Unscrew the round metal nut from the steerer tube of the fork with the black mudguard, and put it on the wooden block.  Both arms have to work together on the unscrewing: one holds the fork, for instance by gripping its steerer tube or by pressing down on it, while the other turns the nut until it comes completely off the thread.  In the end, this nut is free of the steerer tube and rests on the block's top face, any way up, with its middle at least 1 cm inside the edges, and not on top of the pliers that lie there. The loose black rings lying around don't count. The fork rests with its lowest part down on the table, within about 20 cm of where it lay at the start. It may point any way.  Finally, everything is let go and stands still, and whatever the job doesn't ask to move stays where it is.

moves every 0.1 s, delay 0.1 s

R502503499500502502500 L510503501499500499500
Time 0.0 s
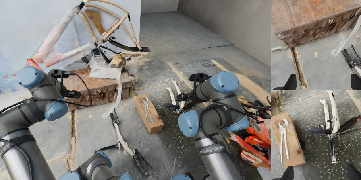C546 R579647370499588548600502499087 L415647373499587549600502499088

R504506499501505505500 L520506503
R509512498502510509500 L537512505497501498500
R511515498503512512500 L546516506496501497500
R515520496503516515500 L559520508494501496500
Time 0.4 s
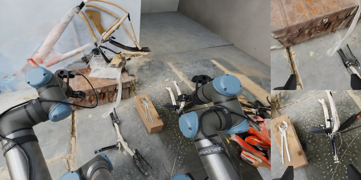C546 R580649370497587549600507494087 L421649374500587548600501499088

R517522496503518518500 L564521508494501495500
R519525495503520519500 L568522509494501495500
R519525496504520520500 L568522509494501495500
R519526495504521520500 L568522509494501496500
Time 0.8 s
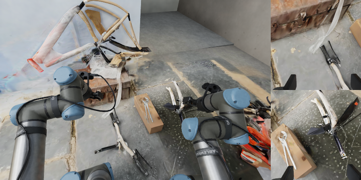C546 R587658368489583555591531471087 L447657377507591541600494497088

R519525495504521520500 L568521509494502496500
R519525495504520519500 L568520509494502496500
R519525496504520519500 L568520510494501496500
R519525496504520520500 L568521509494501496500
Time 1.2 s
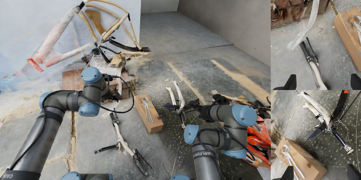C546 R594667366485577562570553452087 L472665380512593533599488496088

R519525496503520520500 L568520509495501495500
R519525496504520520500 L568520509495501495500
R520525496504520519500 L568520510495501495500
R520526495504521520500 L568521510494501496500
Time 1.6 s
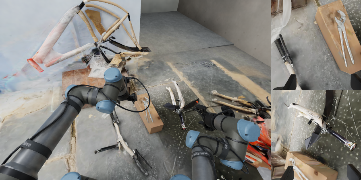C546 R601676365483569570540570441087 L497673384518595527598482496088

R520525495503520520500 L568521509494502495500
R519526495503520520500 L569520509494501495500
R519525496503520519500 L569520509494501495500
R518524496503519518500 L569521510494501496500
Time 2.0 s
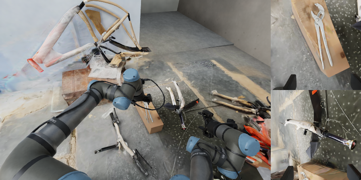C546 R608686363486562577506578438087 L521681387524595519597476496088

R517522496503518517500 L568521509494502496500
R515519496503515514500 L569521509494502495500
R512516497503512512500 L569521509494501495500
R509511498502509509500 L569523509494501495500
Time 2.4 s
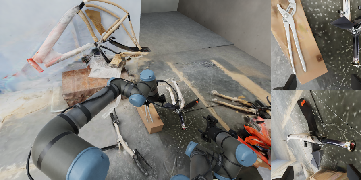C546 R614693362491557582477579443087 L546689390530595511595471496088

R506509498501507507500 L568523509495501496500
R503504499500504503500 L567526509495501496500
R502502500 L567528508495501496500
L560531507495501496500
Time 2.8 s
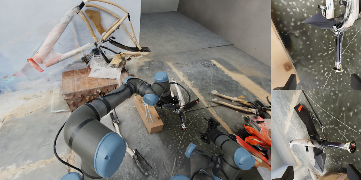C546 R616696362493555583467577446087 L570698394535594504594465497088

L555531506496501496500
L541531504497501498500
L532529502
L518522501
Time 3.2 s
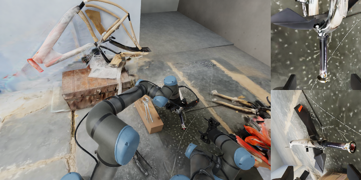C546 R616696362493555583467577446087 L587707396538592500592462498088

L511516501
L504508501
L502504500
hold
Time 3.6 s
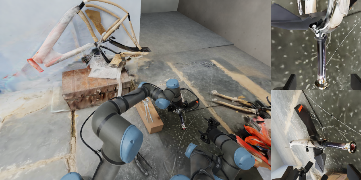C546 R616696362493555583467577446087 L592714396538592499592462498088

hold
hold
L502505500500500499474
L504509499500500499474
L509520498500500499475
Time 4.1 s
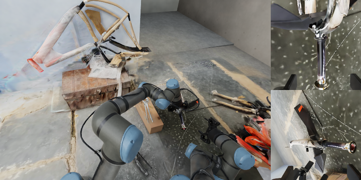C546 R616696362493555583467577446087 L593715396539592499592461498078

L512527497500500500493
L517538497
L518543496
L518542497
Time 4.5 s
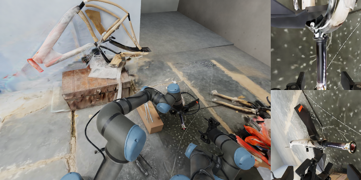C546 R616696362493555583467577446087 L597725395539592499592461498062

L516536499
L513528500
L511523500
L507515500
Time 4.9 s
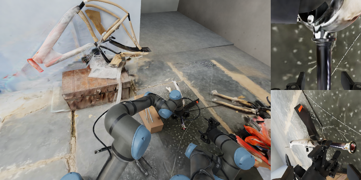C546 R616696362493555583467577446087 L603738394539592499592461498062

L505512500
L503506501
L502502501
hold
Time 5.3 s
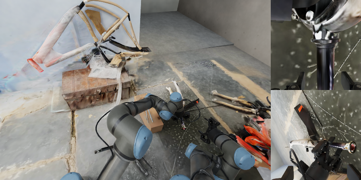C546 R616696362493555583467577446087 L604742394539592499592461498062

hold
hold
L500500500500501500460
L500500500500501500460
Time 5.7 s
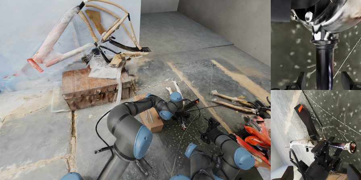C546 R616696362493555583467577446087 L604741394539592499592461498061

L500500500500500500460
L500500500499500500460
L500500500500500500474
L500500500500500500476
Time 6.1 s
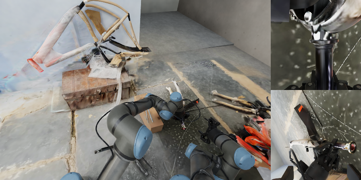C546 R616696362493555583467577446087 L604741394539592499592461497024

L500501501500500500476
L500500500500500500476
hold
hold
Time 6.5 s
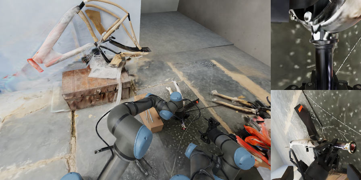C546 R616696362493555583467577446087 L604741394539592499592461497025

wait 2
R500501501501500500500 L501496501498499500490
R499502503502500501500 L503492502497499500490
R499505507505500501500 L507482504494498500490
R498507510506500501500 L510477506493497500490
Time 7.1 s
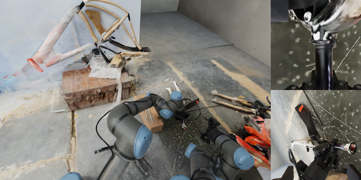C546 R616696363493554584467578447087 L605740394539592497592461499025

R498511514508500501500 L514468509490496500490
R498512516509500501500 L515465511489496500490
R498514518510500501500 L515464513489496499490
R498514518510500501500 L514466513490496499490
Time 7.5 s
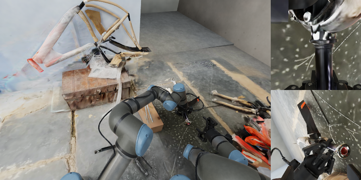C546 R616700368493544589466583456087 L610729397539591487592462508025

R498513517509500501500 L512472512491496499490
R498512515508500501500 L510476511492497499490
R498508512507500501500 L506484508494498499490
R499507510506500501500 L504488506496498500490
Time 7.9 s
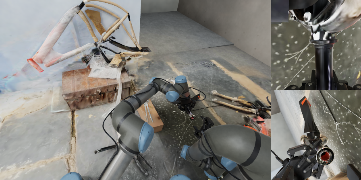C546 R615704374492534594465587466087 L614719401540589479591462516025

R500504507504500500500 L502494504
R500503505 L501497502
R500501502
hold
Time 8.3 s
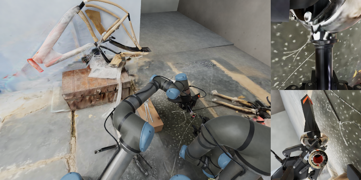C546 R615706376492530595465589470087 L614717402540589477591463518024

hold
L500498501
L500499501
L500499501
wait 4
R499501502501500501475
R499501505501500501475
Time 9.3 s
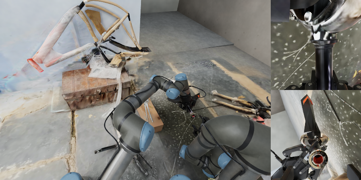C546 R615706377492529595465589470087 L614717402540589477591463518024

R498503511500500500476
R498503514500500499492
R497505518
R497505519
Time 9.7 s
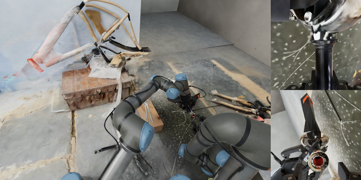C546 R614707380492529595465589470063 L614717403540589477591463518024

R498504518
R499504515
R499503510
R499503506
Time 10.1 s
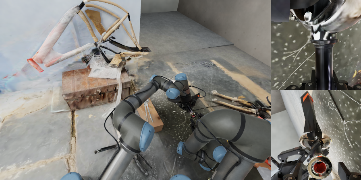C546 R613708386492529595465589470063 L614717403540589477591463518024

R499501502
R500500501
hold
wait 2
R501499501500500501460
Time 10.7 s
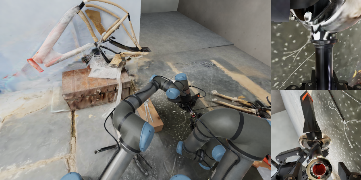C546 R613709387492529595465589470063 L614717403540589477591463518024

R501499501500500500460
R501498501500500500460
R500499500500500500460
R500500500500500500460
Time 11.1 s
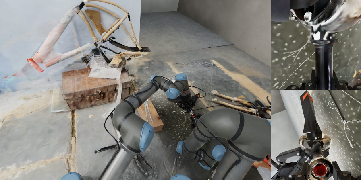C546 R613708388492529595465589470042 L614717403540589477591463518024

R500500500500500500460
R500500500500500500460
hold
R500500500500499496490
R500500500501498492490
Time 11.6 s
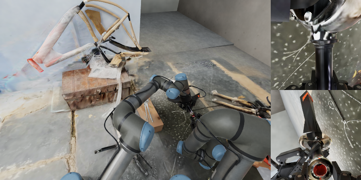C546 R613708388492529595465589470042 L614717403540589477591463518024

R500500500501495485490
R500499500502494481490
R500500500501493478490
R500499500502494478490
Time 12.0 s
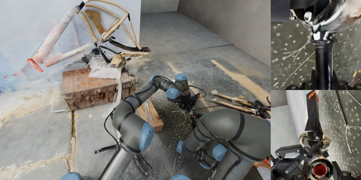C546 R613708388492529595484594470042 L614717403540589477591463518024

R500500500502494478490
R500500499502493478490
R500500499502493478490
R500500500501493478490
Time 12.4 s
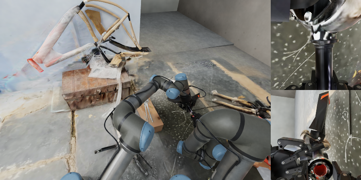C546 R613708388492529595513595472042 L614717403540589477591463518024

R500499500502494479490
R500499500501494478490
R500499500502494478490
R500500500502493478490
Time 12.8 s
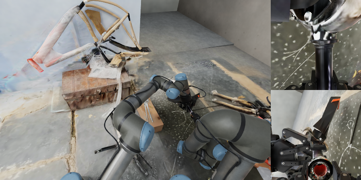C546 R614708388492529595537590476042 L614717403540589477591463518024

R500499500502493479490
R500499500502493478490
R500499500502494478490
R500499499502494478490
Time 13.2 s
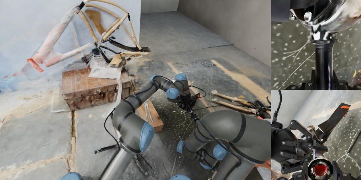C546 R614708388492529595562577482042 L614717403541589477591463518024

R500499499502494478490
R500499499501493478490
R500499499502493478490
R500499498502493478490
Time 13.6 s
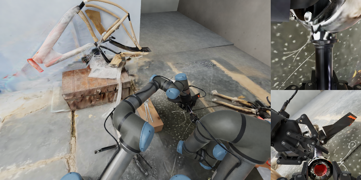C546 R614708388493529595584554490042 L614717403540589477591463518024

R500499498502493478490
R500499498502494478490
R500499498502494479490
R500499498502494479490
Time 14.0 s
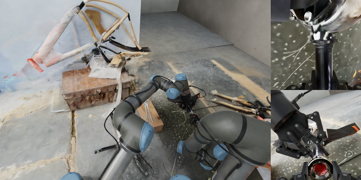C546 R614708387493529595596529499042 L614717403540589477591463518024

R500499498501494481490
R500498497501495483490
R500498497501496486490
R500498497501497491490
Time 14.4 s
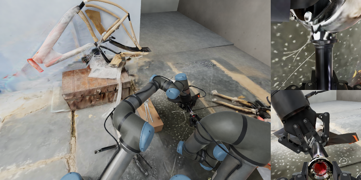C546 R614708387493529595600506506042 L614717403540589477591463518024

R500499499501498496490
hold
hold
hold
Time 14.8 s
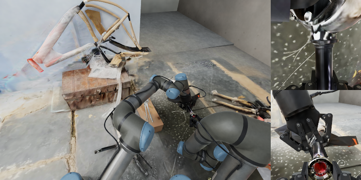C546 R614708386492529595600501508042 L614717403540589477591463518024

hold
R500498496
R500497492
R501494482
R502493475499500500490
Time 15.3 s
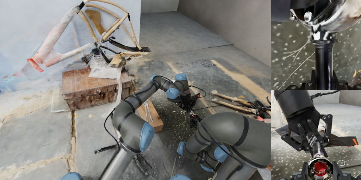C546 R614707384492529596600500508042 L614717403540589477591463518024

R503490469494501499490 L499504498502501500490
R502488469490501499490 L497508496503501500490
R502487471485500499490 L493517492506502500490
R503489474483500499490 L491521490508503500490
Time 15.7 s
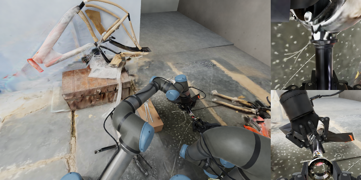C546 R615703374493537593600500508042 L614720402540589479591463516025

R502489478482500498490 L487530487511504500490
R503489480481501498490 L485533487512505500490
R502489483481500498490 L485532489512505500490
R502489483482500499490 L487528492511504500490
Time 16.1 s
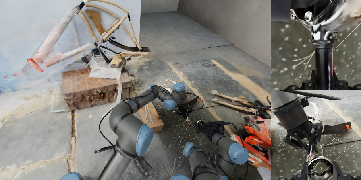C546 R615699366494557582600500507042 L609731397539591489592461507025

R501491486485500499490 L490522494508503500490
R501493488488500499490 L491518496506502500490
R501496492491500499490 L494512498504502500490
R501497494494500499490 L495509499504501500490
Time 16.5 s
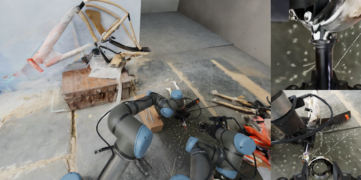C546 R616696361494571570600500507042 L605739395539592496592461500025

R500499497497500500490 L497504499
L498501500
hold
hold
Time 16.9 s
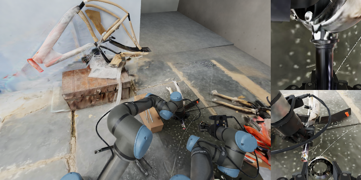C546 R616696360494574568600500508042 L605741394539592498592461498025

hold
L500499500500500500540
L500499500500500500540
L500499501500500500540
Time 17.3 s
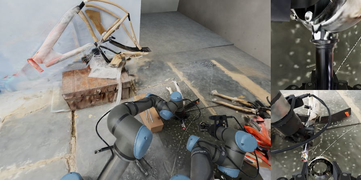C546 R616696360494574567600501508042 L604741394539592498592461498025

L499499501500500500530
L497493501500500500517
L494487501
L488472501
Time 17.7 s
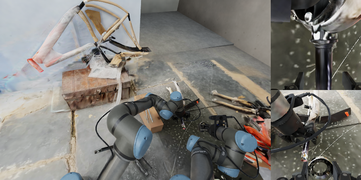C546 R616696360495574567600500508042 L604740394539592498592461498066

L483461501
R495501502498498498490 L474446501
R489501504497495497490 L469439500
R477502508494489495490 L461437499500499501500
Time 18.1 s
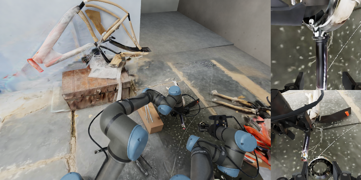C546 R615696360495575566600499509042 L597725395539592498592461498066

R471503510493486494490 L457439497500498502500
R461503513490481492490 L448447495499497504500
R458504514489480491490 L444451494499497505500
R454503516488478491490 L438460492499496505500
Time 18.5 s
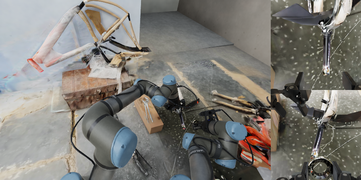C546 R604697364489582557596493527042 L581703393536593499593464500066

R455505516488478491490 L435466490500495506500
R454504516488478491490 L431475488499494506500
R454505515488478491490 L431479487499494507500
R454504515488478491490 L429483487499494507500
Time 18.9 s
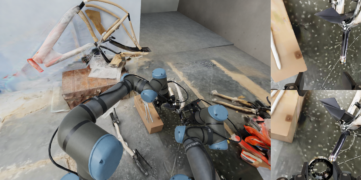C546 R588699370486591540583489554042 L558691389529596500595471506066

R455505515488478491490 L430484486499494508500
R455505515488478490490 L429485487499494508500
R455505515488478490490 L429485486499494508500
R455507515488478490490 L428485486499494507500
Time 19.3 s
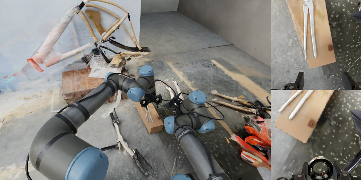C546 R573700374488596524567490574042 L535686385521598500597479513066

R456510515488478491490 L429485486499494507500
R460517514489480492490 L429485486499494507500
R464520513490482493490 L430485486499494508500
R475525508494488495490 L433486487499494507500
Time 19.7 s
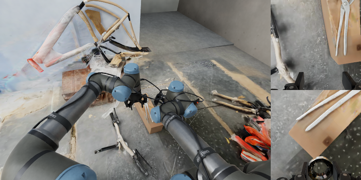C546 R556705380496600505541497591042 L506679379511599501597489522066

R482527506496491496490 L436487488499495507500
R492524502498496498490 L446489490499496506500
R496518501 L455491491499496505500
R500508499 L469494494499497503500
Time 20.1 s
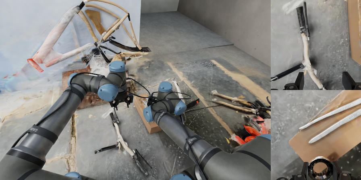C546 R550714383501600500531500595042 L485674375503600500596497528066

R500504499 L477496495500498502500
L488498498
L495500499
hold
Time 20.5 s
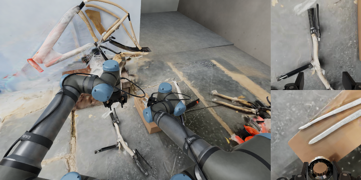C546 R550715383501600500531500595042 L477672373500600500595500530066

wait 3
R500503500
R501506500
R502513499
R502517499
R502519499
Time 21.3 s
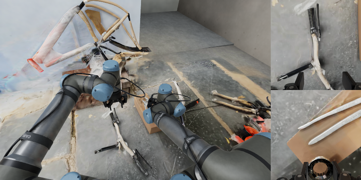C546 R550718382501600500531500595042 L477673373500600500595500530066

R501517499
R501513499
R500510500
R500507500
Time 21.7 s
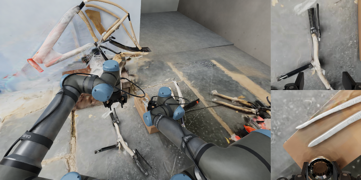C546 R551723382501600500531500595042 L477673373500600500595500530066

R500506500
R500503500
hold
hold
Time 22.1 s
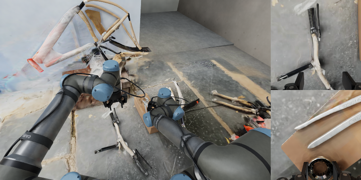C546 R551725382501600500531500595042 L477673373500600500595500530066

hold
R500500500500499500516
R500500500500499500516
R500499500500499500516
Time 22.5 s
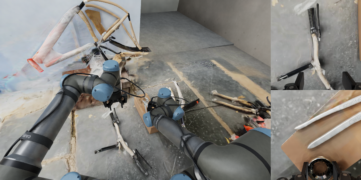C546 R551725382501600500531500595044 L477673373500600500595500530066

R500499500500500500512
R500495500
R500491500
R500480500
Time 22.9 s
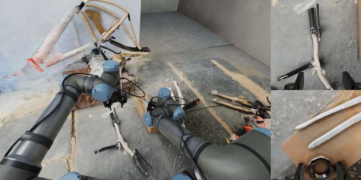C546 R551724382501600499530500595057 L477673373500600500595500530066

R500473500
R500464501
R500463501
R500466501
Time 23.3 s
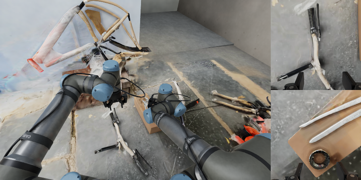C546 R551715382501600499530500595057 L477673373500600500595500530066

R500471500
R500480500
R500485500
R500493500
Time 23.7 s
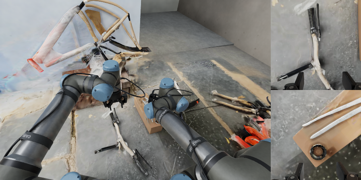C546 R551705382501600499530500595057 L477673373500600500595500530066

R500496500
hold
hold
hold
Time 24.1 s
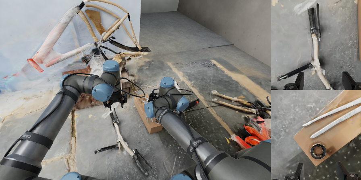C546 R551704382501600500530500595057 L477673373500600500595500530066

hold
hold
hold
hold
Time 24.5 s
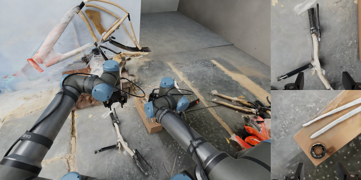C546 R551704382501600500530500595057 L477673373500600500595500530066

hold
hold
hold
hold
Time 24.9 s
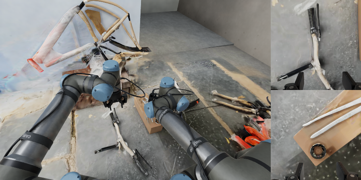C546 R551704382501600500530500595057 L477673373500600500595500530066

hold
hold
hold
hold
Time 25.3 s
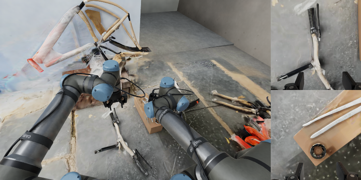C546 R551704382501600500530500595057 L477673373500600500595500530066

done
